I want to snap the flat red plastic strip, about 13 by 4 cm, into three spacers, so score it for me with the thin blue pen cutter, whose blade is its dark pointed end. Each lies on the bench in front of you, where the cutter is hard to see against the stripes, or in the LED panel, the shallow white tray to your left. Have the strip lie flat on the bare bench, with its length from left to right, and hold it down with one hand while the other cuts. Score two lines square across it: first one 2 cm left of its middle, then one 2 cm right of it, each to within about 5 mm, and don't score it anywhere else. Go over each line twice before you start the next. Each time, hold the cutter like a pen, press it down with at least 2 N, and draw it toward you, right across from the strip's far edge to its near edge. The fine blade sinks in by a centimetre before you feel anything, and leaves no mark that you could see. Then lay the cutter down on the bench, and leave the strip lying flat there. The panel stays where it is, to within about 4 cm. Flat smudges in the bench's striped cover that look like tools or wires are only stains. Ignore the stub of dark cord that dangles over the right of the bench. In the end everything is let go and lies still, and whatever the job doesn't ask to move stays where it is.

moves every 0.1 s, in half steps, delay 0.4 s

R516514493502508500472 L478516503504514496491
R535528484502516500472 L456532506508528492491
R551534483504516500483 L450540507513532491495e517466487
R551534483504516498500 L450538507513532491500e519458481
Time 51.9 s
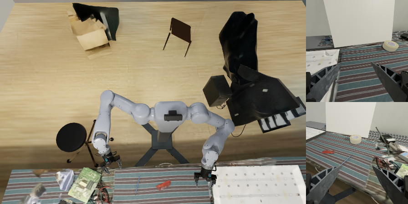C566 R434795243533558426409499459078e417759369 L583791219492556417400500509079e638787324

R551532483504516498500 L456536506511532491500
R553532483504516500500 L452538505511532491500
R555532481502516500500 L450540505511532491500
R555532481502514500500 L444538507510532493500e500476462
R553532483504514500500 L448536505510532493500e502464458
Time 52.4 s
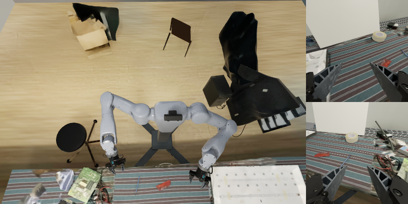C566 R441803239521560423403500474051e416761366 L572799221476563426406503534071e639782321

R553528481504516500500 L454532503509532490500
R555526481504514500500 L454532503511532491500
R557524481504514500500 L446532505511532491500e487466445
R553528483504514500500 L448534503511532491500
R555532483504512502500 L448534505511534491500
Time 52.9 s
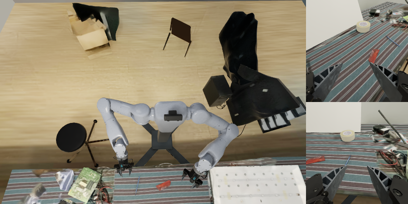C566 R451811235506563422400500492051e412760354 L558809223461572442421505561071e638779313

R549534485504510502500 L452534503509530490500
R543534486504508502500 L458530504506524492500e479464451
R533530490504506502500 L464524502506520496500e482460459
R520518495 L486514499504512496500
R516514497502502502500 L488510497502510496500
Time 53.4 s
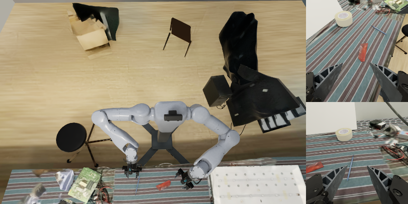C566 R462818230494564424400502509051e409752329 L545818225453580463442504582071e634773300

R512512495502506500500 L484512501502510496500
R516512495502504500500 L482512501502510496500e487474477
R512508495 L484510501502508498500e489468479
R512508497500502502500 L490508497500508498500
R508508496502504500500 L492508500500506498500
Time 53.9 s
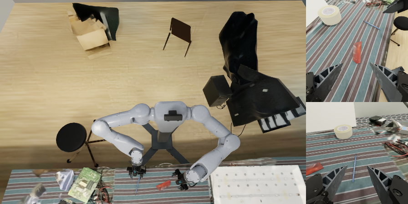C566 R467823228489566425401500515051e413747313 L539823226451583473454502589071e631767293

R510508497 L492508500502506498500
R506504494500502500500 L490506501502506498500e491478485
R506506496 L490506499500504498500e491474485
R506504498 L496504498
R504502500
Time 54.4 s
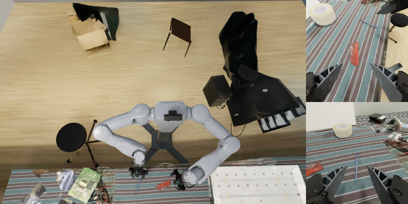C566 R470825227487567427402500518051e416746305 L535825227451584478460501592071e628763289

hold
hold
hold
hold
hold
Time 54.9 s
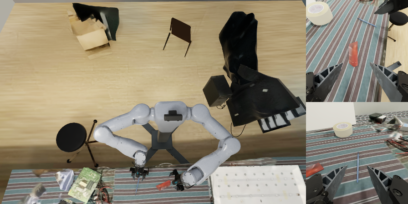C566 R471826227486567427402500519051e417746303 L534826227451585480463500593071e627760287

R495518478500502500480 L487520489502502500495
R488534455500502500480 L475540479502502500495
R487544445500500502488 L469554476
R487544449 L469556478
R494528470 L481536489
R493524476 L486530493e481498487
R496526472 L489530489e481498487
R492528471 L489530487
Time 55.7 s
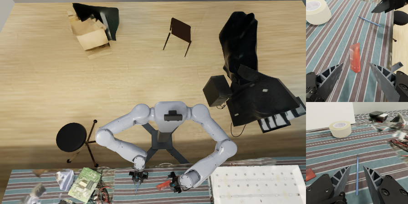C566 R469832218485567427402500520031e420747297 L529833222451585480463500593067e621762282

R497516484 L492518494
R498516492 L496520500
R502520496 L500520502
R500522498 L502522502
R500516500 L502516502
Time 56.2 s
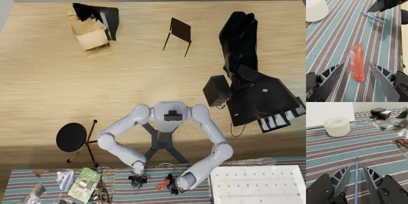C566 R467838212485567427402500520031e423749293 L526840219451585481463500593067e616764279

R500510500 L502514502
R502510500 L500512502
R502512500 L502514504
R500512502 L502514504
R500512502 L502514502
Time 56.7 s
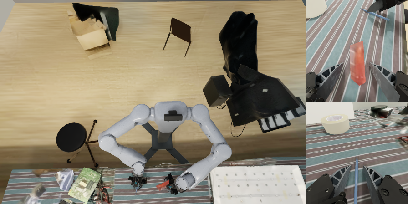C566 R467843211485567427402500520031e424751291 L525844219451585481463500593067e614765279

R500510502 L502512502
R500506502 L504512506
R500506504 L504512506
R500506504 L504512506
R500506504 L504512506
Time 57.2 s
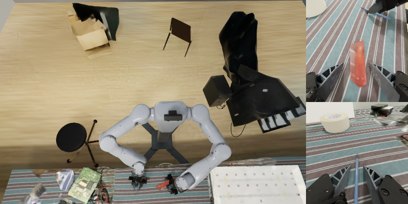C566 R467845211485566427402500520031e425752290 L525845219450584480464500593066e614766279

R500506504 L506512508
R500506504 L506512508
R500506504 L506512508
R500506504 L506512508
R500506504 L506512508
R500506504 L506512508
R500506504 L506512508
R500506504 L506512508
R500506504 L506512508
R500506504502500500470 L506512508502500498460
R500506506502500500470 L506512508502500498460
R502506506502500500483 L506512508502500498460
R502506506502500500493 L506512508502500498460
R502506506502500500493 L506510506502500498460
R502506506502500500493 L506510506502500498460
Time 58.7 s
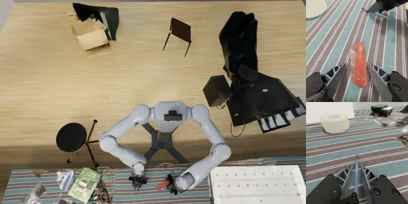C566 R467845210485566426402500520012e425752290 L525845218450584480464501593049e614766278

R502486506 L506490506
R502466506 L506470508
R498446498 L502452502
R497436490 L496438494
R496436492 L496438492
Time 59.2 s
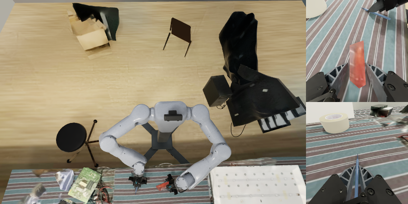C566 R467845211485567427402499520007e425752290 L525845219450584480464500593044e614766279

R496438492 L496438494
R498458492 L496458494
R498478492 L496478494
R498490496 L498490496
R496492496 L498490496
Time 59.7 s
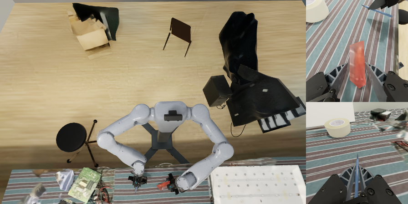C566 R468834212485568428402499520007e422748294 L526836220451585482463499593044e616762279

R496492494 L498492496
R498494496 L498496498
R500496496
R500496498
hold
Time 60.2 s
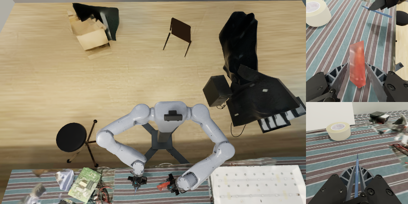C566 R467831211485567428402499520007e421747295 L526833220451585481464500593044e617760279

hold
hold
hold
R510500501507506486494 L498502498500504500490
R518500501515512475494 L498508498500508500490
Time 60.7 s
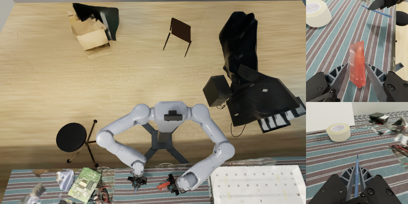C566 R467830211485567427402499520007e421747295 L526832219451585481464500593044e617760279

R522496497516514471494 L500512496500510498490
R522494497516512473494 L500514498500510498490
R522496499518512473494 L498512496500510500490
R520496497518514471494 L498514496500510500490
R522496497516514471494 L500514496500510498490
R520498499516514471494 L498514498500510498490
R522498499518514471494 L498516496500510498490
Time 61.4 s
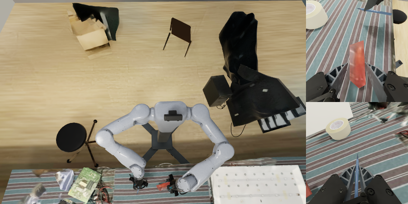C566 R473830212494578438406517531007e421747296 L525834219449585485471500596044e615759278

R520498497518514471494 L498518496500510498490
R522498497516512471494 L500518496500508500490
R524500499518512473494 L500518498500506500490
R522498499518514473494 L502520500
R524498499518514471494 L500518502
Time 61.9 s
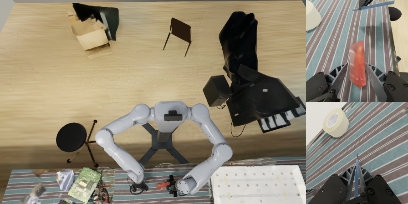C566 R479830212509587451418534546007e421747296 L525837219448585490480500598044e612759276

R524500499518514471494e498530502 L500516502
R524500499518512471494e498556506 L500516502
R524504503518514471494 L500516502
R520510507520516471494 L500514500
R524512509522514469494 L500514500
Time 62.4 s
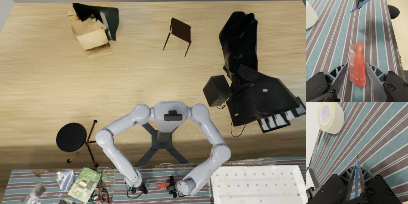C566 R485828212527589463435545561007e421750296 L525840218447585491483500599044e611760275

R528514510522514467494 L500514502
R532514510522514467494 L500514502
R532512510522514467494 L500514502
R524510507513508479494 L500512500
R522508505511506483494 L500512502
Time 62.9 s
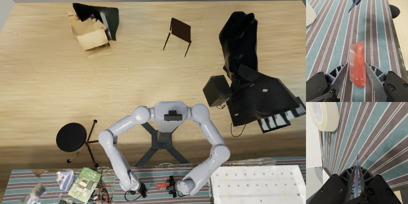C566 R490826211545585471455549574007e422768298 L525842218447585491483500599044e610761275

R520502503511508481494e530548504 L500510502
R522502501511508481494 L500510502
R516506503509504488494 L500508500
R514502503507504488494e526532501 L500508500
R514498501509506486494e530538504 L500510502
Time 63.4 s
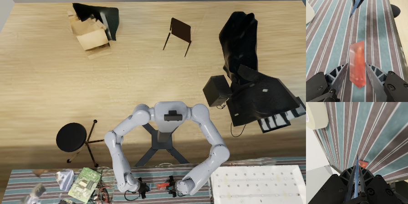C566 R495827212559577477472547584007e428784300 L524844218447585491483500599044e610762275

R518502503511506485494 L500510502
R518502503509506484494 L502510502
R512502503507504488494 L502508500
R508502500504502494494e522524503 L502508500
R506500500e520520501 L500506502
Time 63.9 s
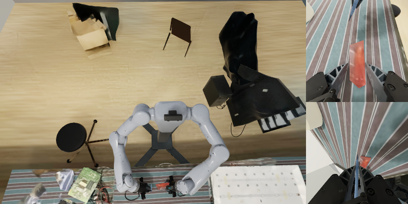C566 R498826212567572479481543588007e434792301 L524845218447585491483500599044e609762275

R508500500 L500506502
R504504502 L500504502
L500504502
hold
hold
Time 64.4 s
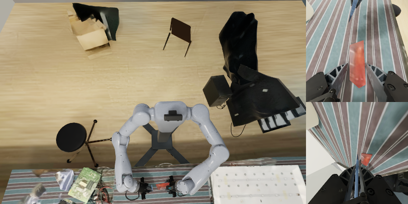C566 R500826212570568480486541590007e438796301 L525845218447585491483500599044e609763275

L500502502500502500515
L500502502500502500515
L500502502500500498514
hold
L504502500
L504502500
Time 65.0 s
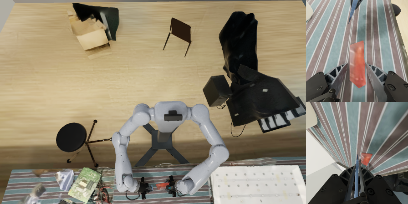C566 R500827213571568480486540590007e438796301 L524845218447585491484500599050e609763275

L504502500
L504484500500500502500
L506466500
L514464497497500514500
L518472497495500526500
L520492499497500518500
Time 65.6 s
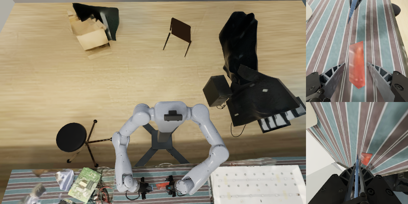C566 R500827213571568480486540590007e438796301 L524845218448585492484500599058e609763275

L518496503499500518500
L514494501497500522500
L522500499497498518500
L512498501499500510500
L510494499499500510500
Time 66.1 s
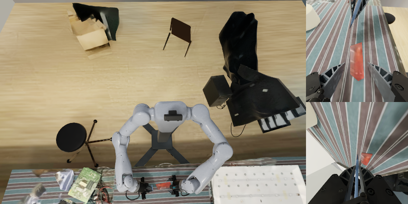C566 R500827213571568480486540590007e438796301 L527840219437577490485500599058e616763279

L510492497497500514500
L514498497497498514500
L514498499497498514500
L512496499497500512500
L510496497
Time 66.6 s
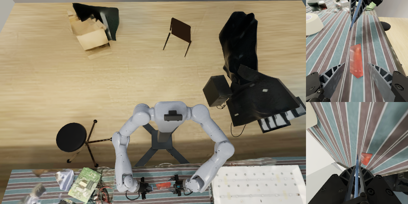C566 R500827213571568480486540590007e438796301 L530840219428568490486500599058e620766282

L504496496
L502494496
L502494496
L502494496
L500496498
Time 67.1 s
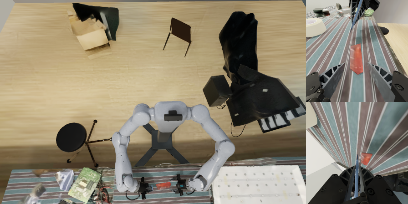C566 R500827213571568480486540590007e438796301 L532841220422562489486500599058e622768285

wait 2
R526506503 L498508500500498500460
R552514509 L496520502500498500460
R569518514 L498522506502498500469
R569520514e544534500 L498520506502500498488
R544512508e538530502 L498512502
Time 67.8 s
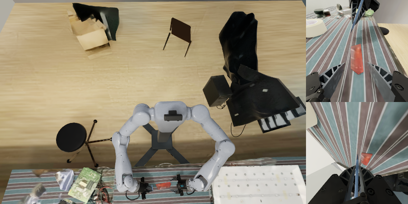C566 R500827212570568480486540590007e439797301 L532840219422562488485500599052e622768285

R544506508 L498512504
R540508506 L500512504
R544510508 L500514504
R528508508 L498510504
R522506505 L498508504
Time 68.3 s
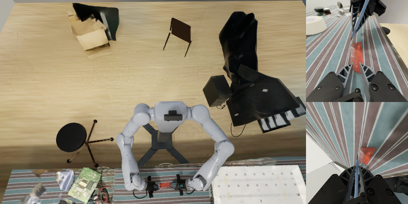C566 R513831214570568480486540590007e445802301 L532843219422562487484500599016e622769285

R522506503e520512501 L498508504
R524506505e522512501 L498510504
R522502505 L498510504
R516502503500498500494 L500512504
R514502501 L500512506
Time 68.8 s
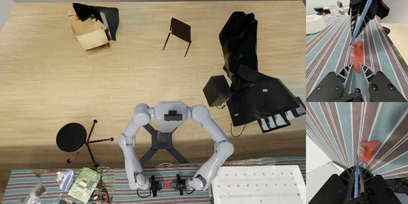C566 R520833215570568480486540590007e448804301 L532844219422562487484500599016e621770285

R514502501 L500512506
R512502503 L502512506
R512502503 L502514506
R510500501 L500514506
R506500500 L502514506
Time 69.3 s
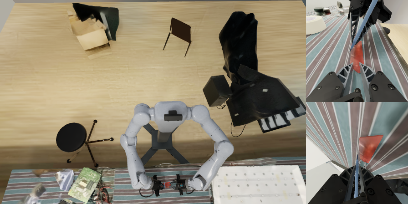C566 R524834216570568481485540590007e451806301 L532844219422561487484500599016e621770285

L502514506
L502514506
L502514506
L502514506
L502514506
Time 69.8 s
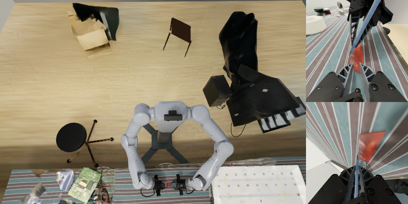C566 R526834216570568481485540590007e452806301 L532844219422561487484500599016e621770285

L502514506
L502514506
L502514506
L502514506
L502514506
L502514506
L502514506
R504506500 L502514506
R508512498 L502514506
R508518500 L502514506
R504518502 L502514506
R502518502 L502514506
R502516502 L502514506
R500516506 L502514506
R497516510 L502514506
R497514516 L502514506
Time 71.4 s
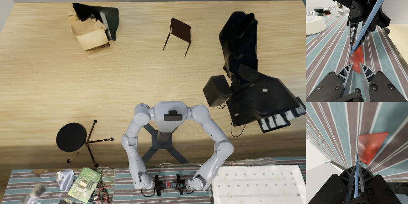C566 R526837216570568481485541590007e453806301 L532844219422561487484500599016e621770285

R495514522 L502514506
R492514528 L502514506
R490512534 L502514506
R490512536 L502514506
R492512536e494512530 L502514506
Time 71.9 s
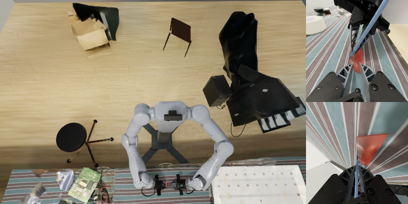C566 R527838217571567480486542590007e453807303 L532844219422561487484500599016e621770285

R492512534e494512530 L502514506
R494512532 L502514506
R492512530 L502514506
R493512526 L502514506
R493512524 L502514506
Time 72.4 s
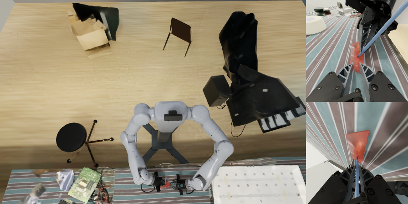C566 R526838222571568480486542590007e451809307 L532844219422561487484500599016e621770285

R493510524 L502514506
R495486516 L502514506
R497466510 L502514506
R503468480 L502514506
R504482460 L502514506
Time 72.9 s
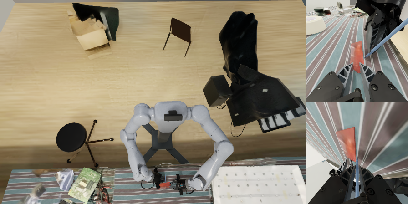C566 R525839228571568481485541590007e449810311 L532844219422561487484500599016e621770285

R506492460 L502514506
R508494468 L502514506
R505496474 L502514506
R505496478 L502514506
R505498482 L502514506
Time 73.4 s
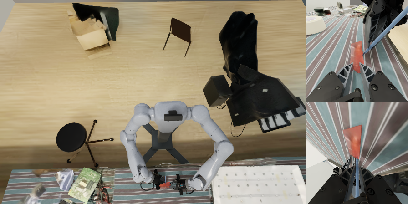C566 R525835225570568481485540590007e449809308 L532844219422561487484500599016e621770285

R505498486 L502514506
R505498488 L502514506
R503500490 L502514506
R503500490 L502514506
R503500490 L502514506
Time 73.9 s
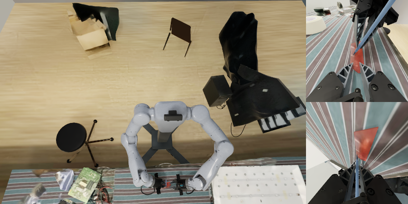C566 R526834219570568481486540590007e452807303 L532844219422561487484500599016e621770285

R504498492 L502514506
R502498496 L502514506
L502514506
L502514506
L502514506
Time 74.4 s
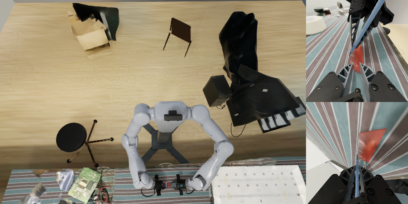C566 R526834217570568481486540590007e453807301 L532844219422561487484500599016e621770285

L502514506
L502514506
L502514506
L502514506
L502514506
L502514506
L502514506
L502514506
L502514506
R500514500 L502514506
R502526500 L502514506
R502528502 L502514506
R502522504 L502514506
R498518506 L502514506
R497518510 L502514506
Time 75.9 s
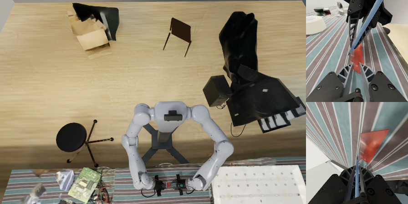C566 R527834216571568481485541590007e454807301 L532844219422561487484500599016e621770285

R497514516 L502514506
R495514522 L502514506
R492514528 L502514506
R490514532 L502514506
R490514536 L502514506
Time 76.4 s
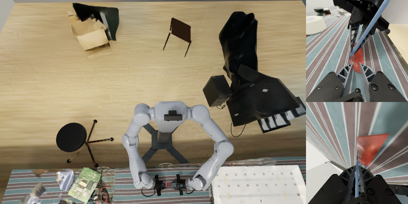C566 R527838216571567480486542590007e454808302 L532844219422561487484500599016e621770285

R490514536 L502514506
R490512534 L502514506
R490512534 L502514506
R492512530 L502514506
R493512526 L502514506
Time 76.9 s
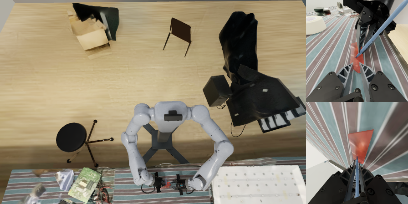C566 R526838222571567480486542590007e452809307 L532844219422561487484500599016e621770285

R493512524 L502514506
R493510522 L502514506
R497486514 L502514506
R497468510 L502514506
R485468479 L502514506
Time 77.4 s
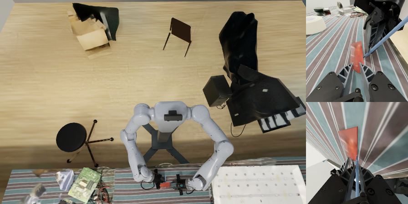C566 R525839227571568480485541590007e449810311 L532844219422561487484500599016e621770285

R474482457 L502514506
R471490452 L502514506
R478492461 L502514506
R486494467 L502514506
R489496473 L502514506
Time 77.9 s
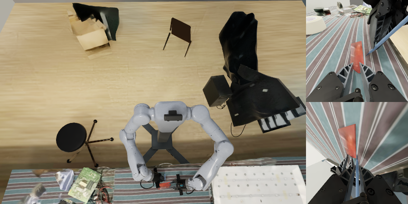C566 R523835228571568482485540590007e448809311 L532844219422561487484500599016e621770285

R491496479 L502514506
R493498484 L502514506
R495498486 L502514506
R497498490 L502514506
R499498490 L502514506
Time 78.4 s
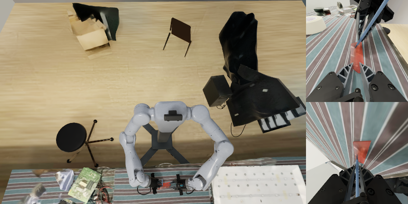C566 R519834219570569481485540590007e449806305 L532844219422561487484500599016e621770285

R498498492 L502514506
R496500492 L502514506
R498500494 L502514506
L502514506
L502514506
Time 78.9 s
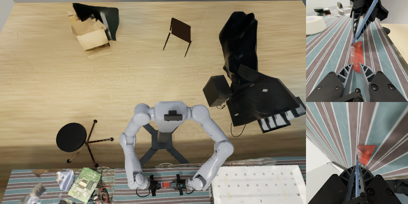C566 R517834216570569481485541590007e449805302 L532844219422561487484500599016e621770285

L502514506
L502514506
L502514506
L502514506
L502514506
L502514506
L502514506
L502514506
L502514506
L502514506
L502514506
R500512500 L502514506
R500526498 L502514506
R500528500 L502514506
R498522502 L502514506
R498516504 L502514506
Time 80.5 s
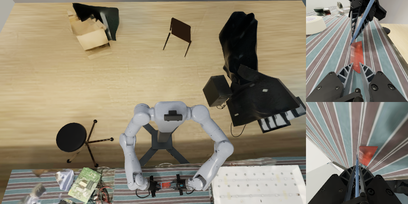C566 R517834215571568481485541590007e450805302 L532844219422561487484500599016e621770285

R496516508 L502514506
R495514514 L502514506
R493514520 L502514506
R490514528 L502514506
R488514531 L502514506
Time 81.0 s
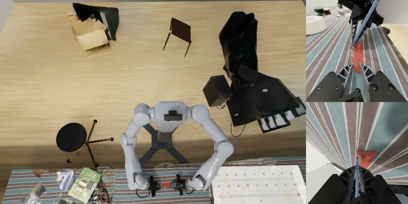C566 R517838215571568481485541590007e450806303 L532844219422561487484500599016e621770285

R488514533 L502514506
R488512533 L502514506
R490512534 L502514506
R490512532 L502514506
R490512528 L502514506
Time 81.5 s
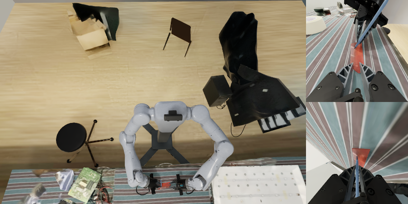C566 R517838219571567480486542590007e448807306 L532844219422561487484500599016e621770285

R491512524 L502514506
R491512522 L502514506
R491510520e501508520 L502514506
R493486512e499504510 L502514506
R498468508 L502514506
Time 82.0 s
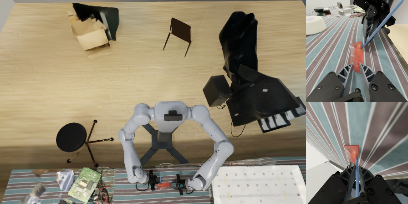C566 R516838225571567480485542590007e446808312 L532844219422561487484500599016e621770285

R503468478 L502514506
R503480448 L502514506
R510490430 L502514506
R512492425 L502514506
R509500452 L502514506
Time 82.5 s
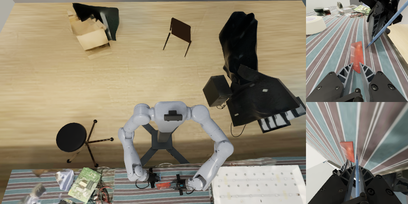C566 R515836228571568482485540590008e445808313 L532844219422561487484500599016e621770285

R503506480 L502514506
R500514496 L502514506
R500516498 L502514506
R500518500 L502514506
R498518500 L502514506
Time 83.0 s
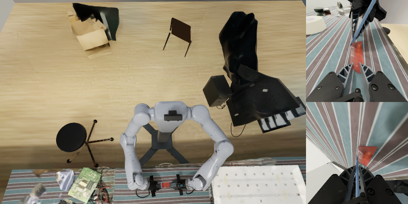C566 R517835215571568481485540590008e450806302 L532844219422561487484500599016e621770285

R496518504 L502514506
R496516508 L502514506
R495514514 L502514506
R493512520 L502514506
R490512528 L502514506
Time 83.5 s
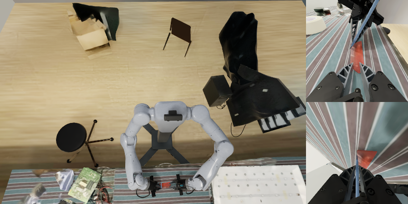C566 R517838215571568481485541590008e451806302 L532844219422561487484500599016e621770285

R490512532 L502514506
R488512531 L502514506
R488512531 L502514506
R488512531 L502514506
R490512532 L502514508
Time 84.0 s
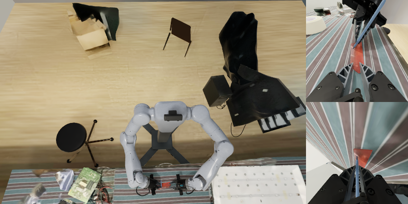C566 R517838218571567480485542590008e449807306 L532844219422561487484500599016e621770285

R490512528 L502514508
R491512524 L502514506
R491512522 L502514506
R491510522 L502514508
R493486512 L502514508
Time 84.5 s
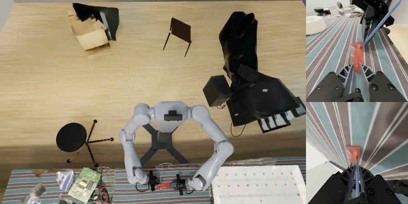C566 R516838224571567480485542590008e447808311 L532844219422561487484501599016e621770285

R496466508 L502514508
R496458498 L502514506
R496460492 L502514506
R496476492 L502514508
R496490494 L502514508
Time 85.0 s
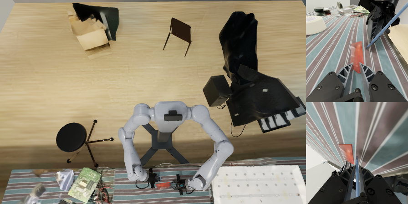C566 R515839229571568482485540590008e445809314 L532844219422561487484501599016e621770285

R496498498 L502514508
R496498498 L502514506
R496500498 L502514508
R496500498 L502514508
L502514508
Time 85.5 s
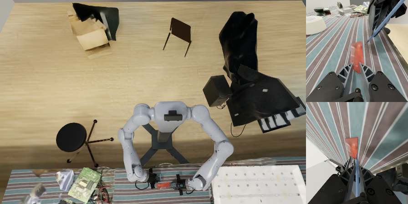C566 R515832228571568481485540590008e444807312 L532844219422561487484501599016e621770285

L502514508
L502514508
L502514508
L502514508
L502514508
L502514508
R492502494489492509493 L502512506
R487502487481486519493 L502508504
R485500483479482523493 L502506504
R487500485479480523493 L500504502
R485502485479482523493e471468478 L500502502
R485502485479482525493e465464480 L500498502
R479502485479480527493 L500492502
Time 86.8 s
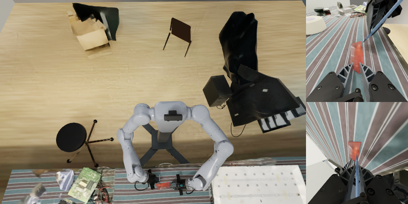C566 R513833226567572480478545587008e443806311 L532844219422561487484501599016e621770285

R483500483477480525493 L498488502
R485502483477482523493 L500486500
R487502485479482523493e477470487 L500486500
R487502485479482523493e475466487 L500486500
R481502483479482525493 L500484502
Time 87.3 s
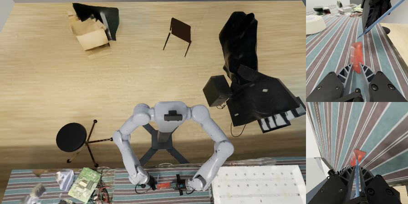C566 R508833222553581474452554570008e438799306 L532844219422562488484500599016e621769285

R483502485479482525493 L504482502
R485502487479480525493 L506480502
R487502487479480523493 L512480505
R487502485479482523493 L518480509
R487502487479482523493 L522480509
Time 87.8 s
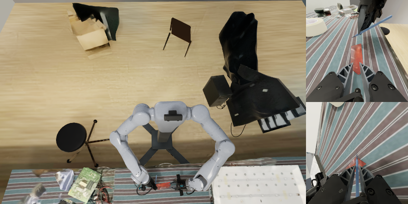C566 R504834217540584465432553550008e434794304 L532840219422562488484500599016e623768285

R487502487479482523493 L524482509
R485504487481482525493e486482497 L524482509
R487504487481480525493e486482497 L524482509
R485502485479480525493 L524482509
R485504487479482523493 L524482509
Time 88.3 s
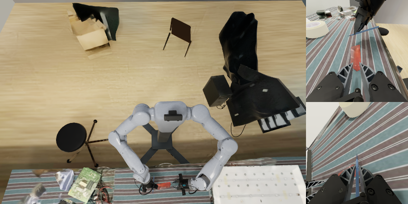C566 R500834213529584453415545527008e432792303 L536835221422562488484500599016e626765288

R487504489481482523493 L524482509
R485506489481482523493 L522482509
R485506487481482523493 L524482509
R485508487481482525493 L524482509
R487512487481482525493 L524484507
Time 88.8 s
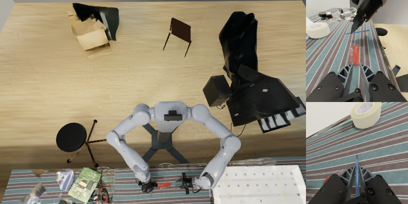C566 R496835208520578441404528505008e429789304 L542831223422562488484500599016e631763292

R487518489481482523493 L524484507
R488526493487488515493 L522484507
R492530500496494508493 L518486507
R496528502498498504493 L514490507
R498520502 L508494504
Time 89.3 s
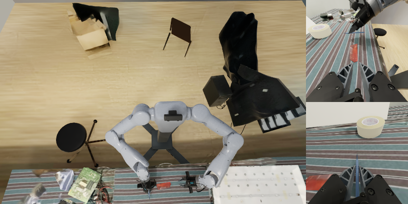C566 R492836204515571431401509488008e427787305 L547827225422562488484500599016e634760295

R502518504 L508494504
R504514502 L508494504
R504516502 L508494502
R504516502 L506496502
R504516502 L508494504
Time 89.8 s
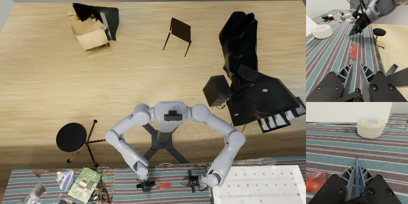C566 R490841203513566426402500482008e427787306 L551824227422562488484500599016e637759298

R504514502 L508494504
R504510502 L504496502
R506506504
R506504504
R504502502
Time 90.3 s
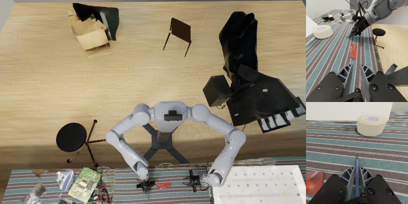C566 R490844203513566426402500482007e427788306 L553822227422562488484500599016e638758300

R504502502
R504502502
R504502502
hold
R502500500500498502538 L500500500500500500529
R500500500500500502538 L500500500500500500530
R500500500500500500529 L500500500500500500519
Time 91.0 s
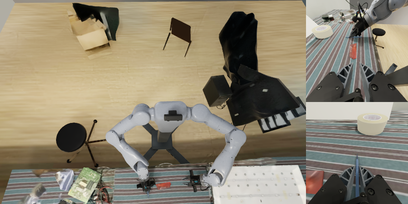C566 R490844203514567427402500482007e427788306 L553822227423562488484500599016e638758300

R500500500500500500510
hold
hold
hold
hold
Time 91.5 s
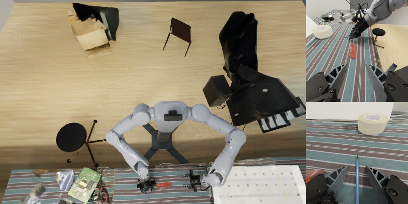C566 R491845203513567427402500482044e427788306 L553822227423562488484500599044e638758300

R500476502
R500452506
R495434520
R490436534
R488446539
R491468526
R491474522
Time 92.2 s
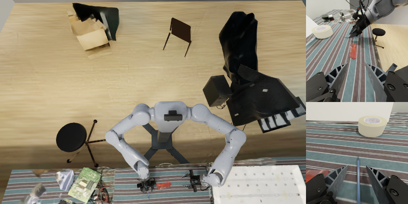C566 R491841204513567427402500482045e427787306 L553822227423562488484500599044e638758300

R493474524
R493472522
R493480518
R493484514
R495486510
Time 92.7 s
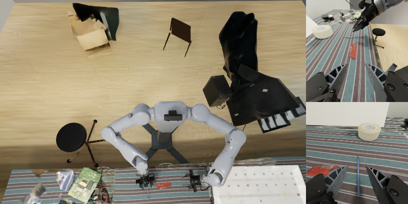C566 R489829212513567427402500482045e421781310 L553822227423562488484500599044e638758300

R496488508
R496490508
R496490506
R496490506
R498490506
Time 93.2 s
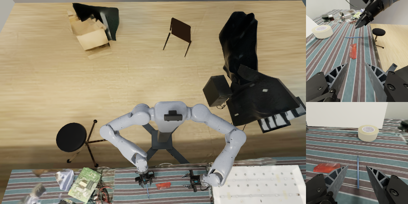C566 R489825216513567427402499482045e419778313 L553822227423562488484500599044e638758300

R498492504
R498496502
hold
hold
hold
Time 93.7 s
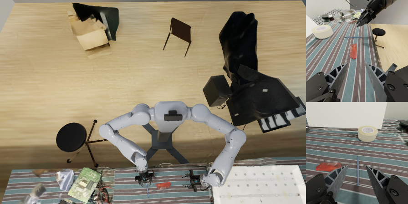C566 R488823218513567427402499482045e418777314 L553822227423562488484500599044e638758300

hold
hold
hold
hold
hold
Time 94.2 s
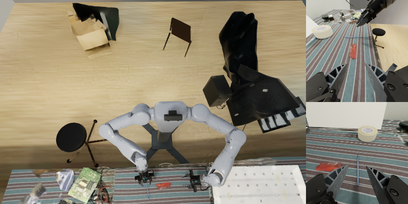C566 R488822218513567427402499482045e417776314 L553822227423562488484500599044e638758300

hold
hold
hold
hold
hold
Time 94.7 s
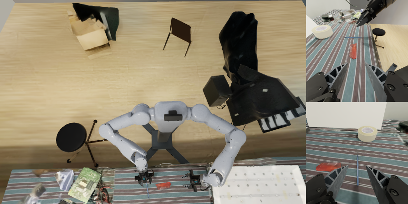C566 R488822218513567427402499482045e417776314 L553822227423562488484500599044e638758300

hold
hold
hold
hold
hold
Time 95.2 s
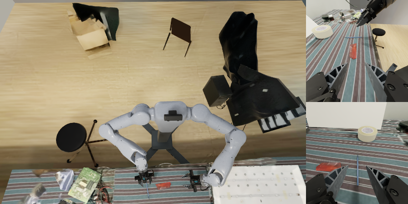C566 R488822218513567427402499482045e417776314 L553822227423562488484500599044e638758300

done
